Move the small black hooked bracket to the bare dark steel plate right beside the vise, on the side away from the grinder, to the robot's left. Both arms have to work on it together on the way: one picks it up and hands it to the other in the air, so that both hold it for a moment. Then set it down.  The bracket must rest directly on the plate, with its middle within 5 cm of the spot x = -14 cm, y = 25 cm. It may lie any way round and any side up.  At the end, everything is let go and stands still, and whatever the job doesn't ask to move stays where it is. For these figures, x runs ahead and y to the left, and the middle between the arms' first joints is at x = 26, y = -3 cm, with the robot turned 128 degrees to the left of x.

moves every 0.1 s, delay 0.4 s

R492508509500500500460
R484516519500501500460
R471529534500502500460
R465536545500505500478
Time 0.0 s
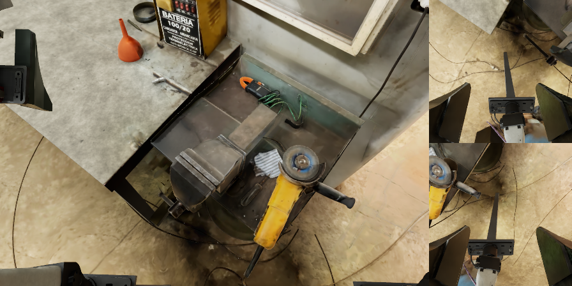C562 R611582308501590544600500497087 L419580313501588547600501495087

R462542554501507500485
R462545558502509500500
R464546558504511500500
R464547558504511500500
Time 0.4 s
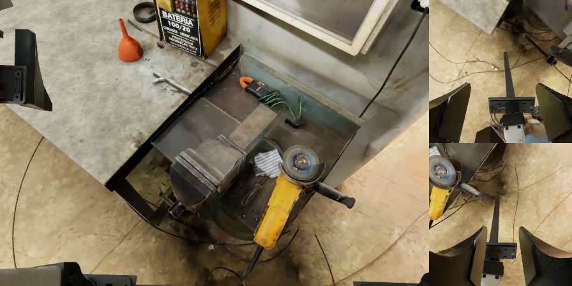C562 R603590315499591541600500502029 L419580313501588547600501495087

R465549557504511500500
R466551557504510500500
R468554555504510501500
R469554554505509501500
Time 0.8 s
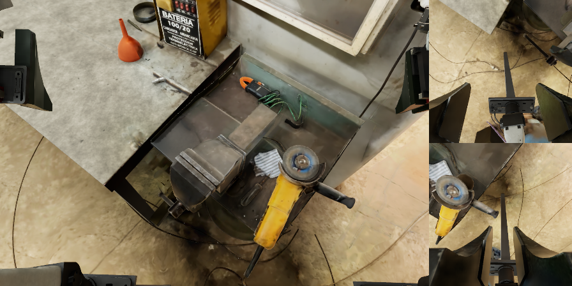C562 R589607330501593538600499499026 L419580313501588547600501495087

R472555553506508501500
R473554553507507501500
R479552549508506501500
R484550544508505501500
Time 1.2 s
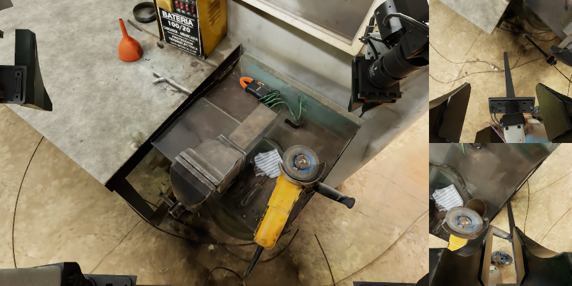C562 R579627344504594535600498493026 L419580313501588547600501495087

R490541535507504501500
R493533530507503501500
R495516523506503500500
R496504518506502500500
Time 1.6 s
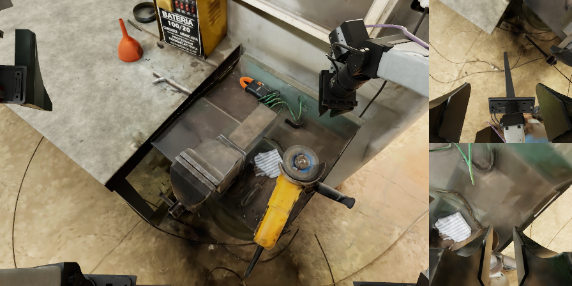C562 R572649355505594535599498490026 L419580313501588547600501495087

R497498513505502500500
R497496511504502500500
R497497509503502500500
R498497508503502500500
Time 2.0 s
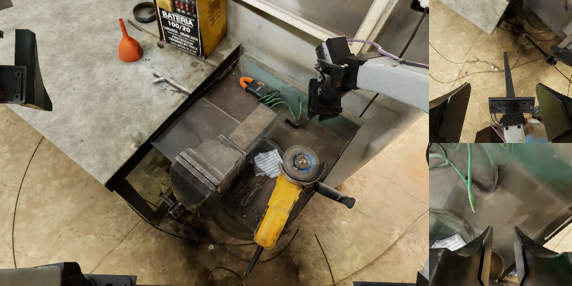C562 R571658360505593537599499489026 L419580313501588547600501495087

R498498506
R498500503
R499501501
R499501501
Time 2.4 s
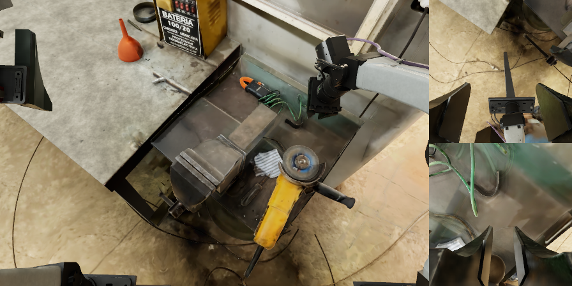C562 R571657362505592539599499488026 L419580313501588547600501495087

hold
hold
hold
hold
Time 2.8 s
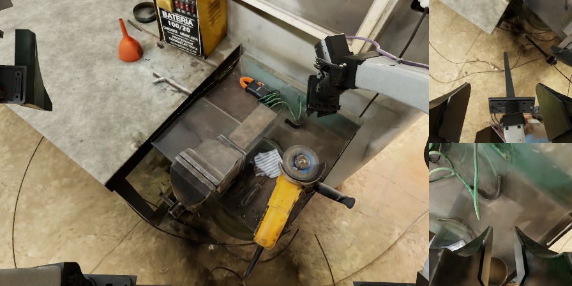C562 R570657363506591540599499487026 L419580313501588547600501495087

R499503508502499507500
R499506516504498514500
R502513520505499522500
R508520521504501527500
R508524517503500528500
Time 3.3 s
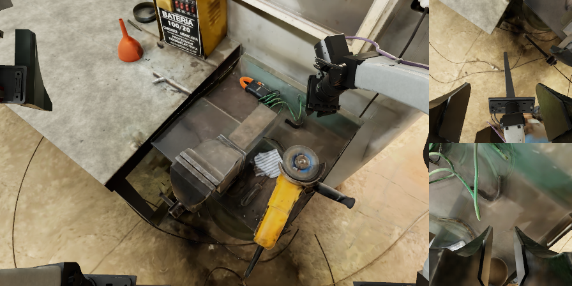C562 R570657363506591541599500487026 L419580313501588547600501495087

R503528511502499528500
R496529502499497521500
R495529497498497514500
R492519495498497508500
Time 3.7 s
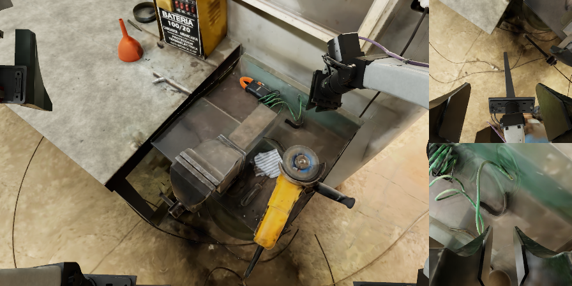C562 R574660371489588547597520485026 L419580313501588547600501495087

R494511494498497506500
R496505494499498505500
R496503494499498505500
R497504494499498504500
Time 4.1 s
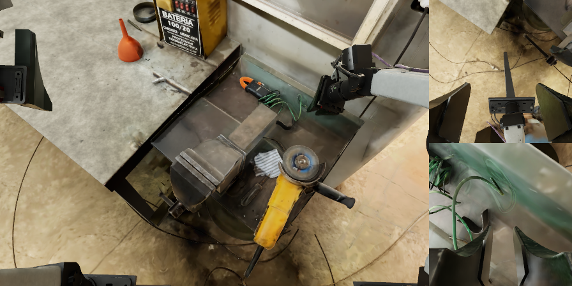C562 R575669373478586547593533484026 L419580313501588547600501495087

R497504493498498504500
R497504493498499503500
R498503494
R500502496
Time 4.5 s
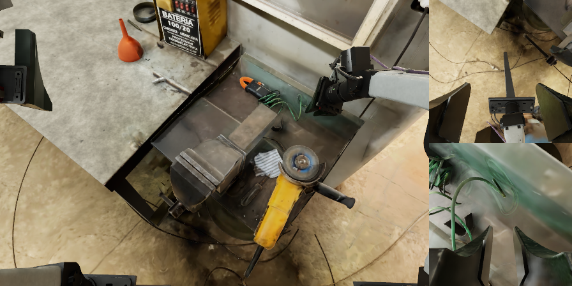C562 R574669373476585547593534485026 L419580313501588547600501495087

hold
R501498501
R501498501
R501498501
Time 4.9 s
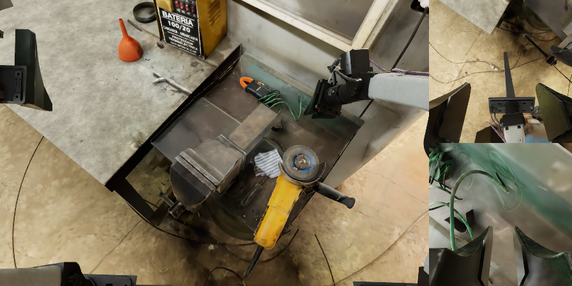C562 R573670371473585545592536485026 L419580313501588547600501495087

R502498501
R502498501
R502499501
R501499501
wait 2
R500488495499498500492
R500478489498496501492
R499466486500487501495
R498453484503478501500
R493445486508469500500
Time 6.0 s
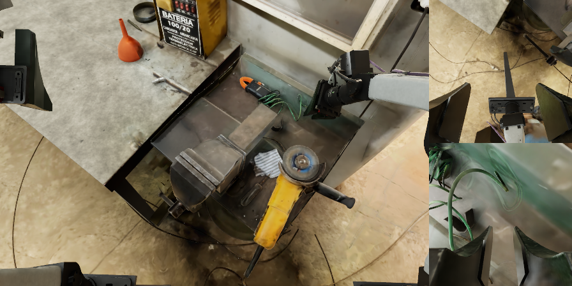C562 R573670371473585545592537485023 L419580313501588547600501495087

R489444488510464500500
R481448489511461499500
R475451490512460500500
R469456489512459500500
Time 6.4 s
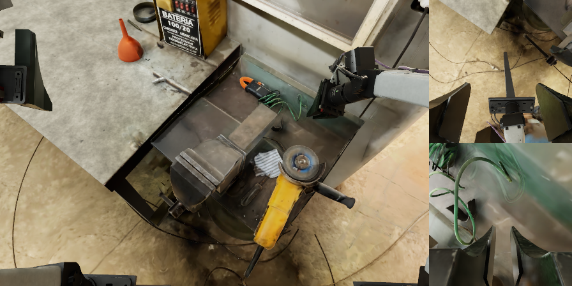C562 R574664368467585541592538497018 L419580313501588547600501495087

R463459489512458500500
R456467490512457500500
R454479489511457500500
R457498488508458500500
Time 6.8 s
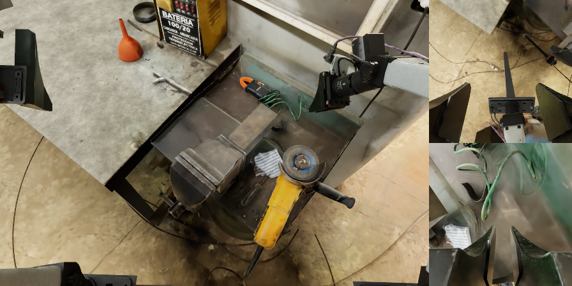C562 R570656367454581536588537530018 L419580313501588547600501495087

R461517486505459499500
R465532492505466498500
R466536498507473497500
R473534497503482498500
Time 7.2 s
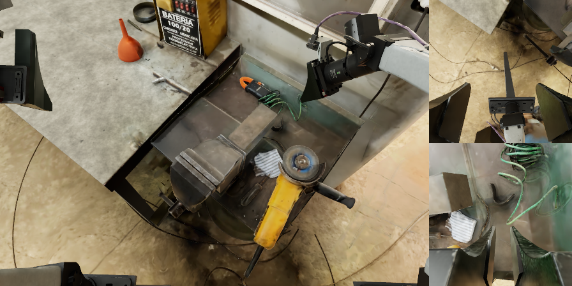C562 R558644369442576530570527566018 L419580313501588547600501495087

R479530495499489499500
R487518495498494500500
R492509496499496500500
R493502497500496500500
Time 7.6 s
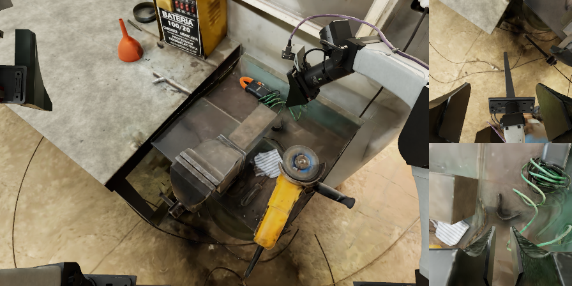C562 R549655369438577518551522583018 L419580313501588547600501495087

R493501497500496501500
R493501497500496501500
R493501497500496501500
R493501497500496501500
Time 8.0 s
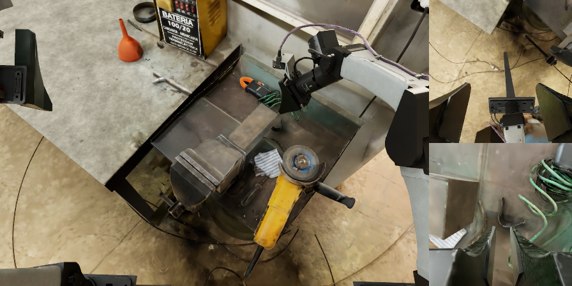C562 R547660369438577515549523584018 L419580313501588547600501495087

R494501496499497501500
R497502495
R499502496
R501502497
R501501498
R502500499
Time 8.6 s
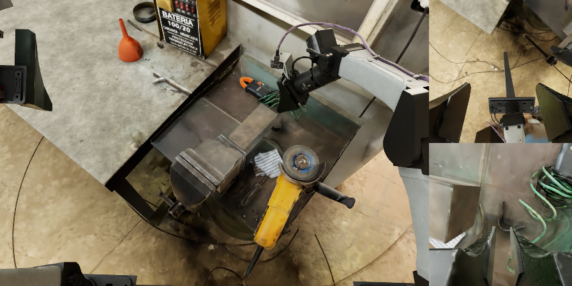C562 R545659369437576515546521586018 L419580313501588547600501495087

R501500499
hold
hold
hold
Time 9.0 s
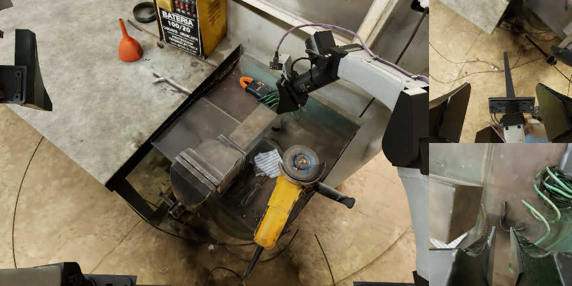C562 R545660368437577513546523586018 L419580313501588547600501495087

R503510498498502495505
R504519497495504492505
R502525497494505489500
R499528498494505488500
R496525498494505489500
R496521499495505490500
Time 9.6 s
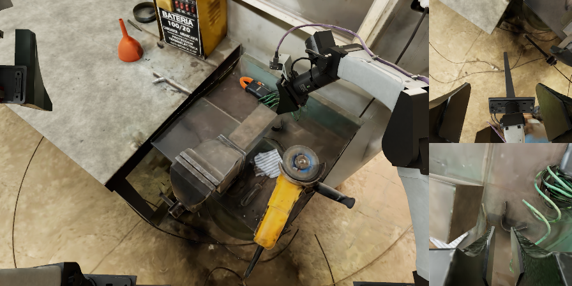C562 R545661368438577513546523586023 L419580313501588547600501495087

R498518499496506490500
R500518498496506490500
R499516503498506492500
R497515508501505494500
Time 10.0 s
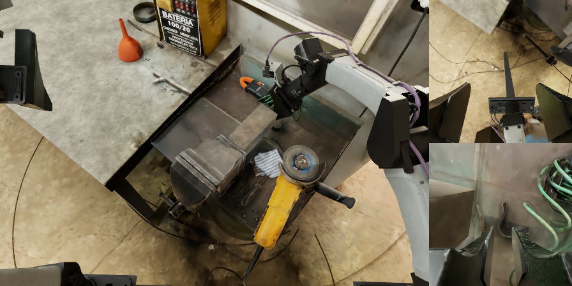C562 R543669368444583510549523584023 L419580313501588547600501495087

R496514505501504496500
R496512502500502498500
R497510499
R499511497499502498500
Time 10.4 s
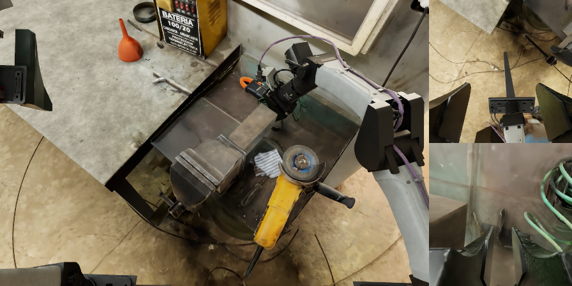C562 R541674369449585510552521583023 L419580313501588547600501495087

R499508497
R499503501
R499503501
R499503501
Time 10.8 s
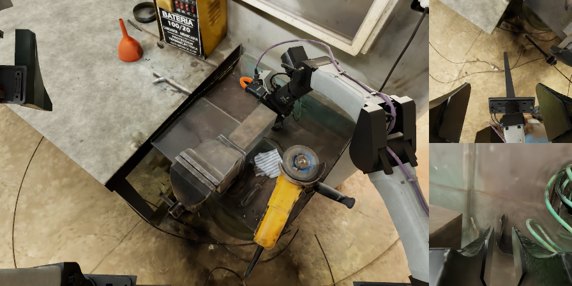C562 R541677367450586508552523583023 L419580313501588547600501495087

R499503501
R499503501
R500503502
R500501503
R501499504
R501499503
R501499502
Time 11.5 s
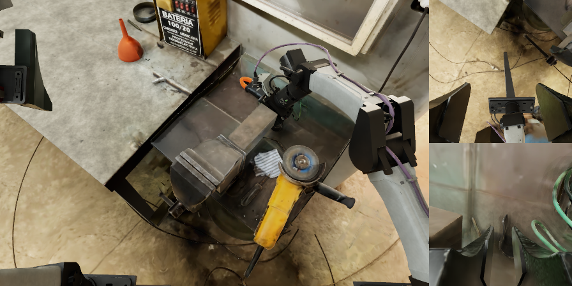C562 R540678367450587507552523582023 L419580313501588547600501495087

hold
hold
hold
R500499500500500500477
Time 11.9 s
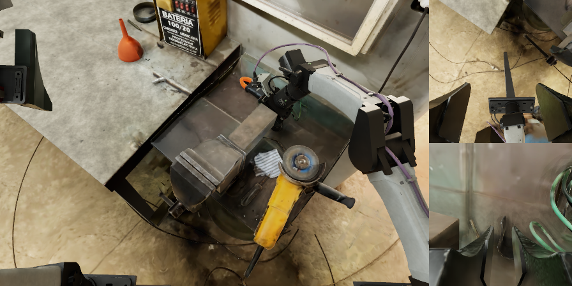C562 R540678368451587509554522582023 L419580313501588547600501495087

R500499500500500500477
R500499500500500500490
R500499500500499500495
R500499500500499500495
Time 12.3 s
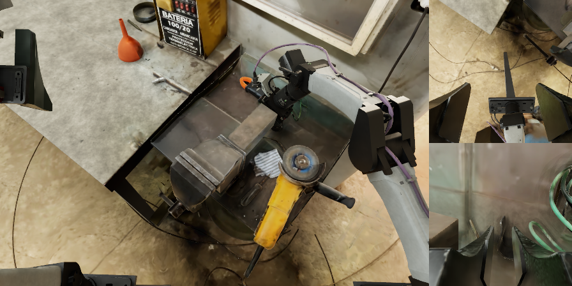C562 R540678368451587509554522582010 L419580313501588547600501495087

R500499500500499500495
hold
hold
hold
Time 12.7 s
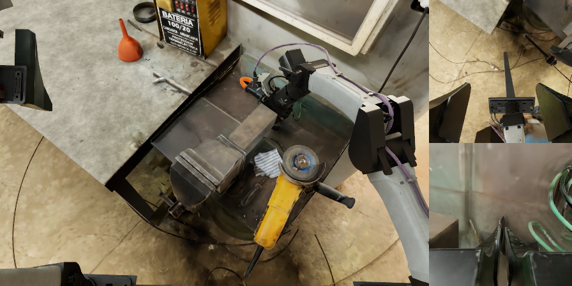C562 R540678368451587509554521581005 L419580313501588547600501495087

hold
R501502498
R501503497
R501503497
R501503497
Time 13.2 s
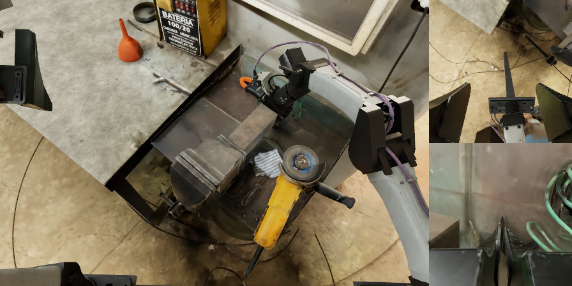C562 R540677369451587510554521582004 L419580313501588547600501495087

R501503497
R501503497
R501503497
R501503497
R501503497
R502496497 L511502503499499497460
R504490497499499499497 L521505506498499494460
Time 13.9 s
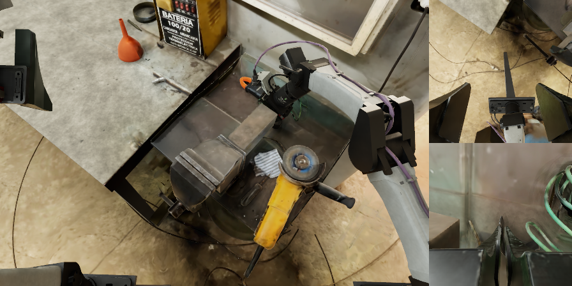C562 R540677369451587510553520582004 L419580313501588547600501495087

R505481497 L535508510496497488460
R505473497 L544511513494496482477
R506462497499500501497 L549512514493494477485
R506453499 L552510515493493474500
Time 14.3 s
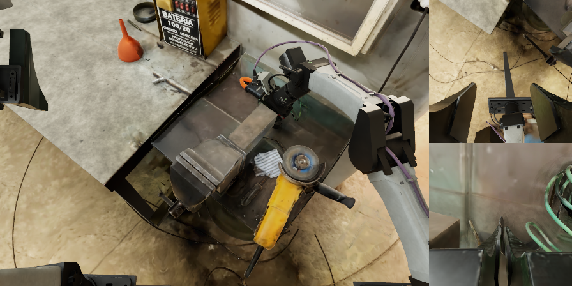C562 R540677369451587510553520583004 L420580314502588547600500496049

R505440499501502503498 L554509515494493472500
R504424501503503505498 L556510515493493471500
R502406508506506514498 L557511515492493470500
R501394512508509522498 L557509517493493470500
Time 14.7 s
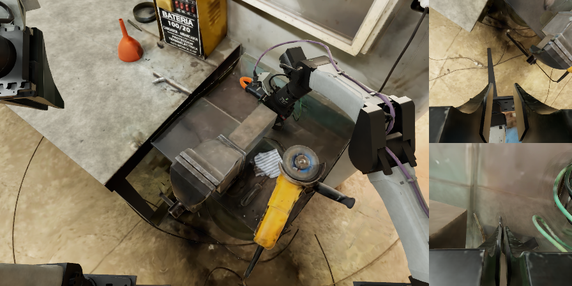C562 R541676365453588505552523582003 L432583317515590541599483500027

R501395509505512530498 L558508517493493470500
R500403507502514535498 L558506518493494470500
R495410507501515538498 L558505519493494470500
R490411505501514540498 L557505519493494470500
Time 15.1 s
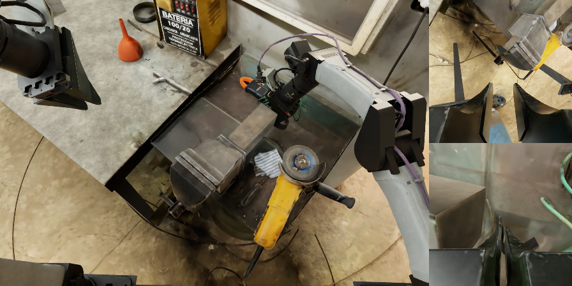C562 R543663363448586503552529580003 L447588320534587536591460510027

R486406505502514541498 L557505519493494470500
R484400507504513542498 L557503519494494469500
R483399508506512540498 L557501520494494469500
R484401508507511538498 L557500520494494469500
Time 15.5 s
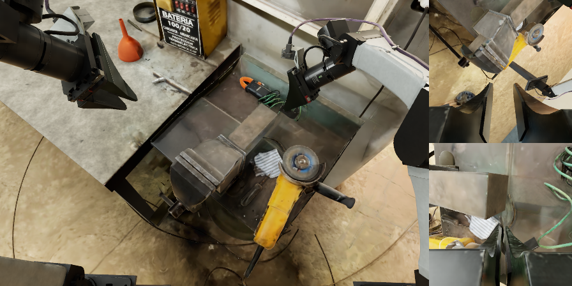C562 R547646361427568508554550568003 L461592324553578533577440520027

R485409508507510534498 L556497521495495469500
R487413509508510531498 L556497522495495469500
R488416508509510528498 L555497522495495469500
R489416505510511527498 L554496521496495468500
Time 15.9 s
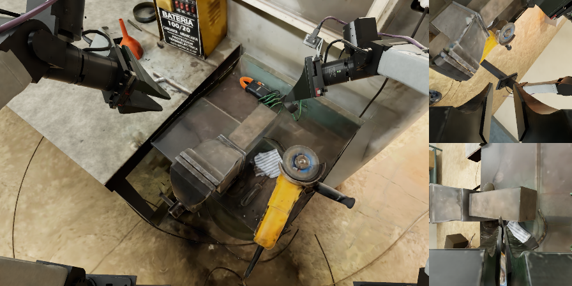C562 R543631359411542518545570555003 L476597328568566532558425531027

R487413498511510528498 L554495521496495468500
R485411493512510529498 L553493521497495468500
R481410485512512532498 L552492522499496472500
R477410477512513534498 L551491521500496475500
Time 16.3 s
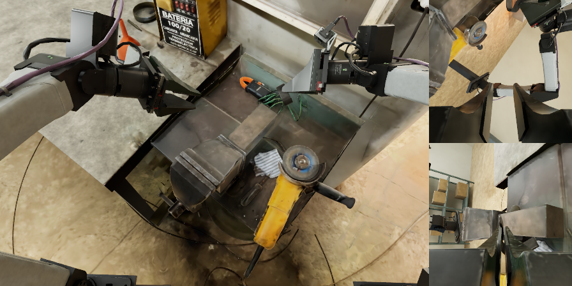C562 R540622360407523529534583544003 L491602333580549533534416542027

R478416473512512533498 L544490519502497482500
R482421473513511531498 L536491517503497488500
R493426483515509524498 L522489514504498492500
R502432491516507518498 L513484512506498494500
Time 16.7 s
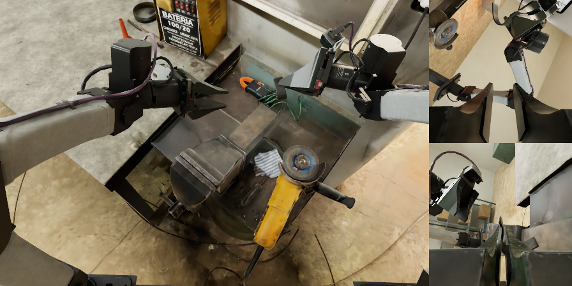C562 R534614355408504538519591537003 L507607339588532534512414550027

R507436497516506513498 L508483509506498495500
R507443496515505510498 L507486507505499497500
R507447495514504509498 L506488505504499497500
R507449495514504508498 L506489505504499497500
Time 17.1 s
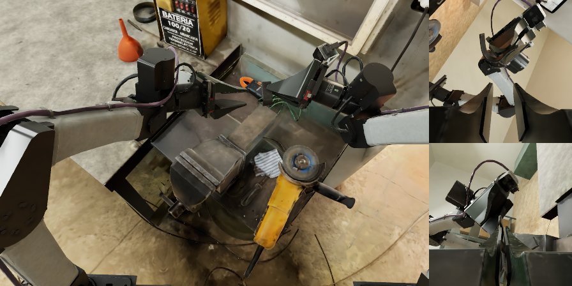C562 R528609349411489544505594535003 L514609341590526535505414551027

R506454495513503507498 L506492503503500498500
R504467495510502505498 L505496502
R502482497507501503498 L503499501
R501495499503501501498
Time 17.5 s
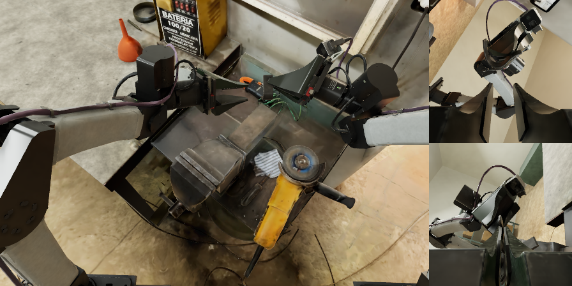C562 R529603350413483546502592538003 L514606342590523537502413549027

hold
R500503500
R500503500
R500502500
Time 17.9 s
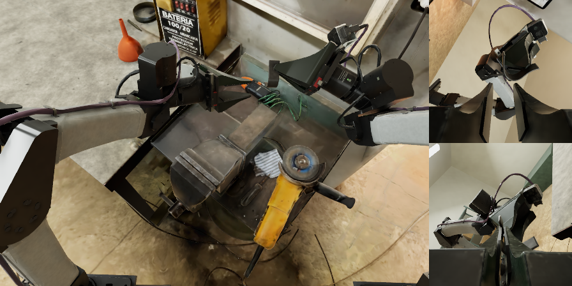C562 R529594348415475545499588547003 L516605343590521537501412547027

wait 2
L506505507498498501500
L512510515496496503500
L520510516496497503500
L524510512496498503500
L522508506497498502500
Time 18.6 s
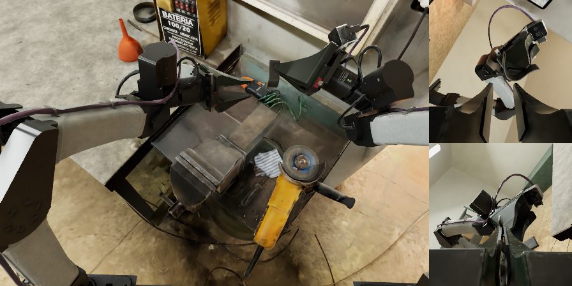C562 R530594348415475546499589546003 L516605343590521537501412547027

L520506504497498501500
L516504500498500501500
L513501498500502500500
L507501498
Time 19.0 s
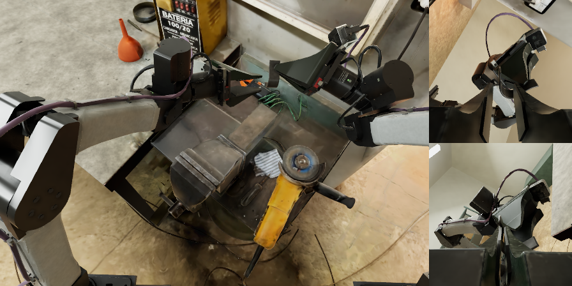C562 R530594348415475546499589546003 L524606347590521538501411546027

L503502499
L500502500
hold
hold
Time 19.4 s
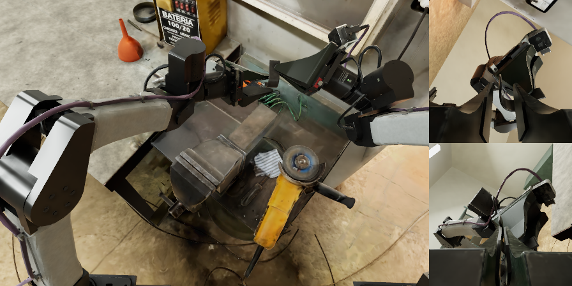C562 R530594348415475546499589546003 L529606347590521537501411546027

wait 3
L500502500
L499502500
L499502500
L500502500
L499502500
L500502500499500501473
L499502500499500501473
L500501500499500501488
L499498501
L499498501
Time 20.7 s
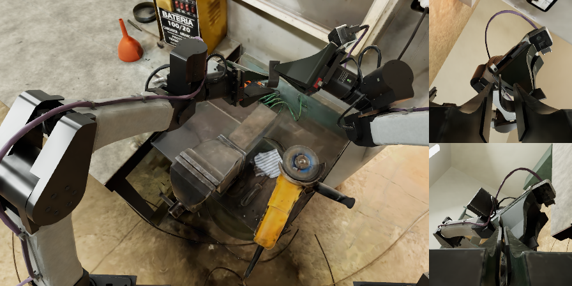C562 R529594348415475546499589546003 L529606347590521537502411546012

L499498501
L499498501
L499498501
L499498501
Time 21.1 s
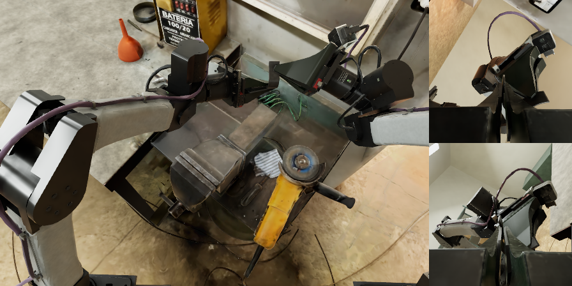C562 R529594348414475545499588547003 L529607347590523536503412548003

L499498501
L499498501
L499498501
L500498500
hold
hold
L499498500
hold
hold
hold
R500500501500500501526
R500500501500500501526
R500500501500500500520
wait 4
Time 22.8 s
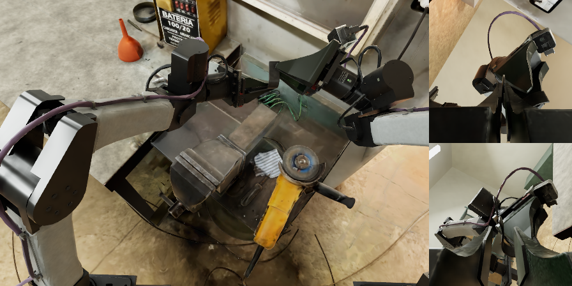C562 R529594348415475546498589545028 L529607347590523536503412547003

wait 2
R504498496503498499500
R508496491504496500500
R520495490504496499500 L491502500500503502498
R529494488504496499500 L482505500500506506498
R535493486500496499500 L470505505503509513498
R536489482497495499500 L460502509506510518498
R528481482498496500500 L453502515510509525498
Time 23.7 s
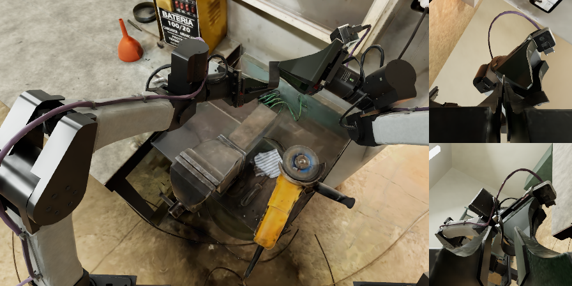C562 R532594349415475546499588547028 L529607347590523536503412547003

R521477484500498501500 L448509516511508531498
R509485486 L447515510510510535498
R502495488498496500500 L446522504508513536498
R498501489497496500500 L446534500505514538498
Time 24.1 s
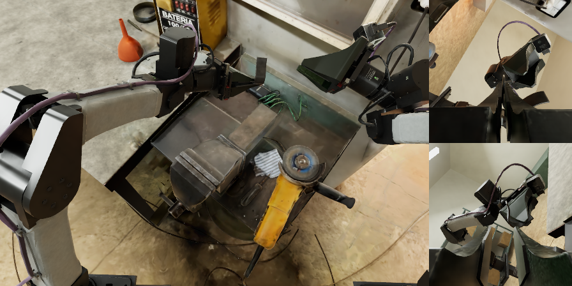C562 R546591349416475548500588547028 L518608354588533536517410541003

R498502490497496500500 L445548499502514539498
R498502491497497500500 L445563496499513539498
R498502491497497500500 L445567494498513539498
R498501492498497500500 L450564500503512538498
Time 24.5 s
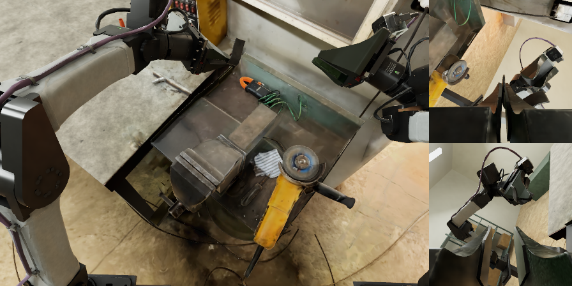C562 R548587348416474547500587549028 L503600362578548540544413520003

R498498494 L457558508509512536498
R499498497 L463561506510512535498
L468565503509511535498
L473572499507511536498
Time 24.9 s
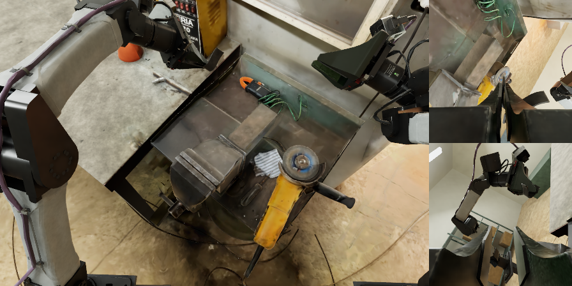C562 R548588346415475547499589546028 L489612366561569539573432508003

L479574498508510536498
L488572498510511535498
L492574499511511535498
L493578501509508526498
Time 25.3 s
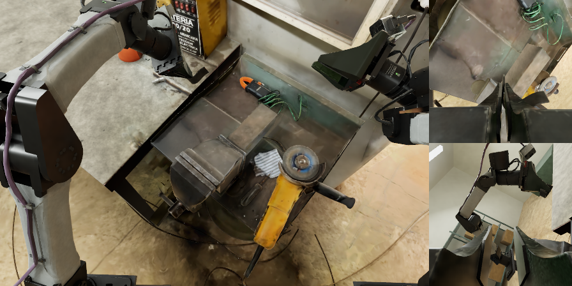C562 R548587345414475545498589546028 L478626369540581543591458494003

L493584505507505518498
L495582503503503509498
L500576501500502504498
L503556500
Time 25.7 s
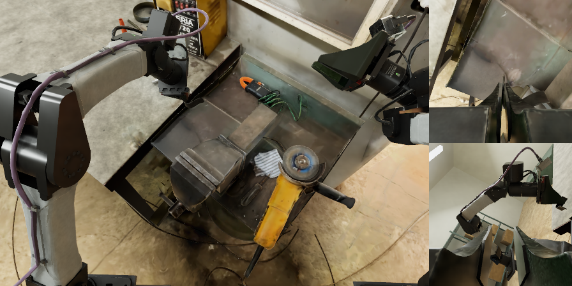C562 R548587345414475545498589546028 L476644366520585548597488481003

L503542500
L501534493498502502498
L498534486495502503498
L497532483493502504498
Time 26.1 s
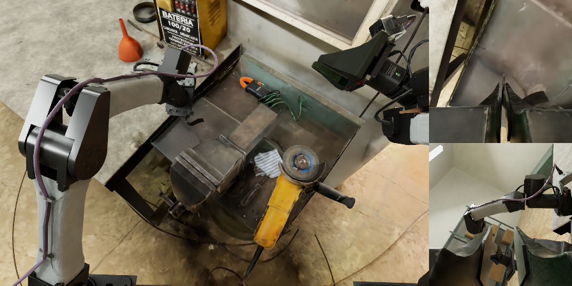C562 R548587345414475545498589546028 L475665367516586549598494480003

L497529483493502504498
L497526484493502504498
L497524485494502504498
L497524485494502503498
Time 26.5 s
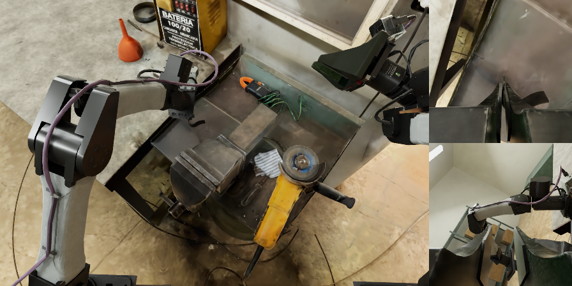C562 R548587345414475545498589546028 L475669369517584551598493479003

L497524485494502503498
L498522486494502503498
L499515490496501502498
L501506494
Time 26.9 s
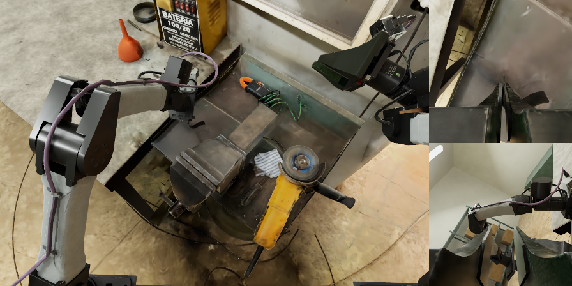C562 R548587345414475545498589546028 L475670368517585551598493479003

L501500497
L501498499
hold
L499498500
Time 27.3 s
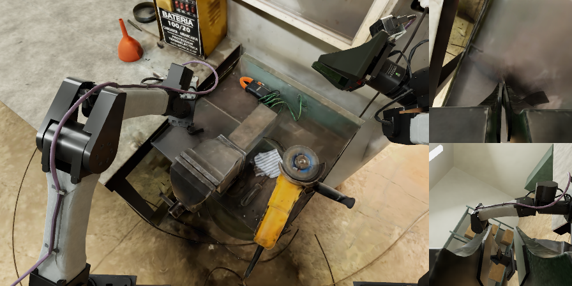C562 R548587345414475545498589546028 L474675365515587547598495478003

L500498500
L500498500
L500498500
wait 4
L501496502501500500522
L501493504502500499522
L501487504502500499517
L501481504
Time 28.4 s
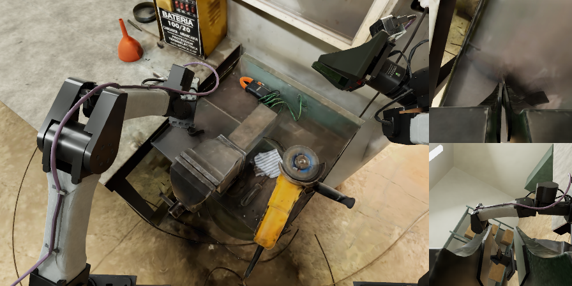C562 R548587345414475545498589546028 L475676365515587546597495478003

L499469501
L497456498
L496443494503500499500
L495438490503500499500
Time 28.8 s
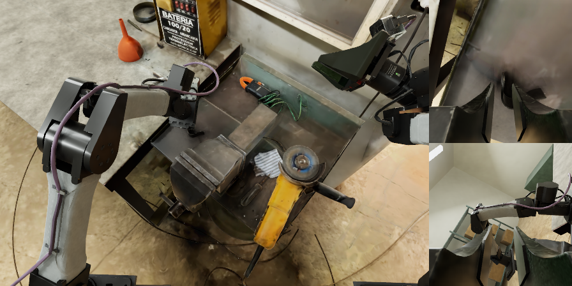C562 R548587345414475545498589546028 L475676365515587546597495478023

L492450483
L491464478498500501500
L492481481497500501500
L495490488497500501500
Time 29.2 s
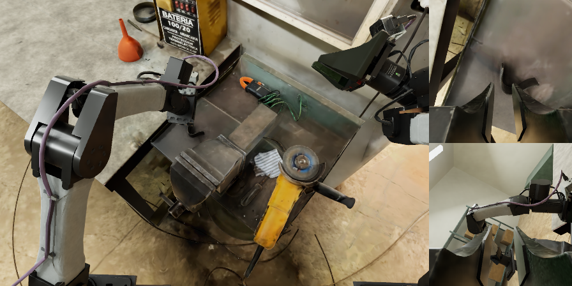C562 R548587345414475545498589546028 L474663364516586548597494478023

L497493493
L498493496
L498492497
L499491498
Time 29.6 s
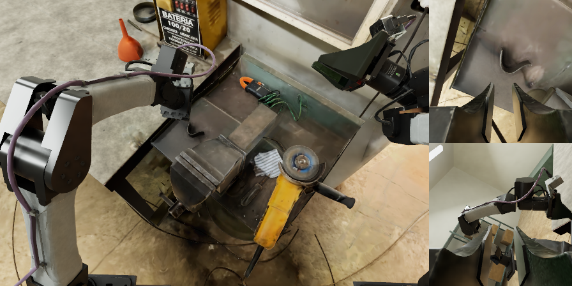C562 R548587345414475545498589546028 L473656359515587547597495478023

L499491499
L499492500
L500495501
hold
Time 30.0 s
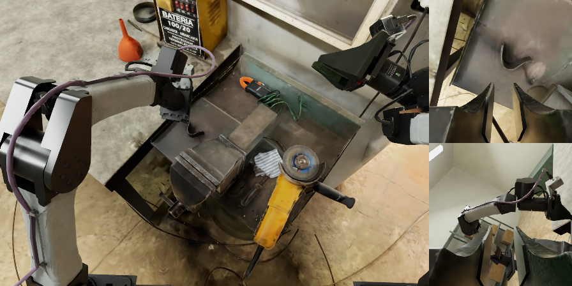C562 R548587345414475545498589546028 L472657358515588545597495478023

hold
hold
hold
hold
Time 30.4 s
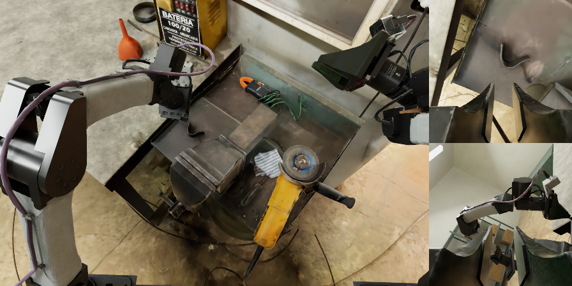C562 R548587345414475545498589546028 L472654358515587547597495478023

hold
hold
hold
hold
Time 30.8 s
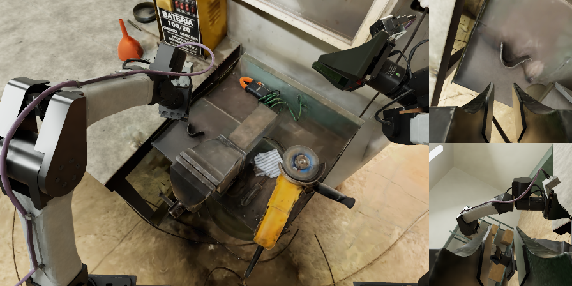C562 R548587345414475545498589546028 L472654358515587547597495478023

hold
hold
hold
hold
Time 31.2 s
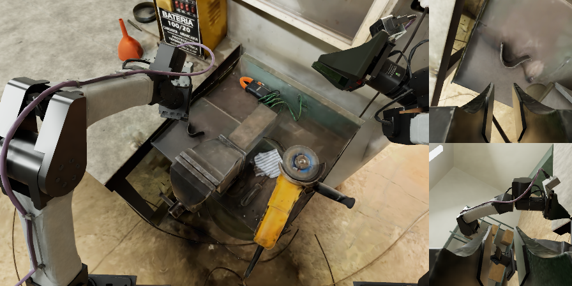C562 R548587345415475545498589546028 L472654358515587547597495478023

done
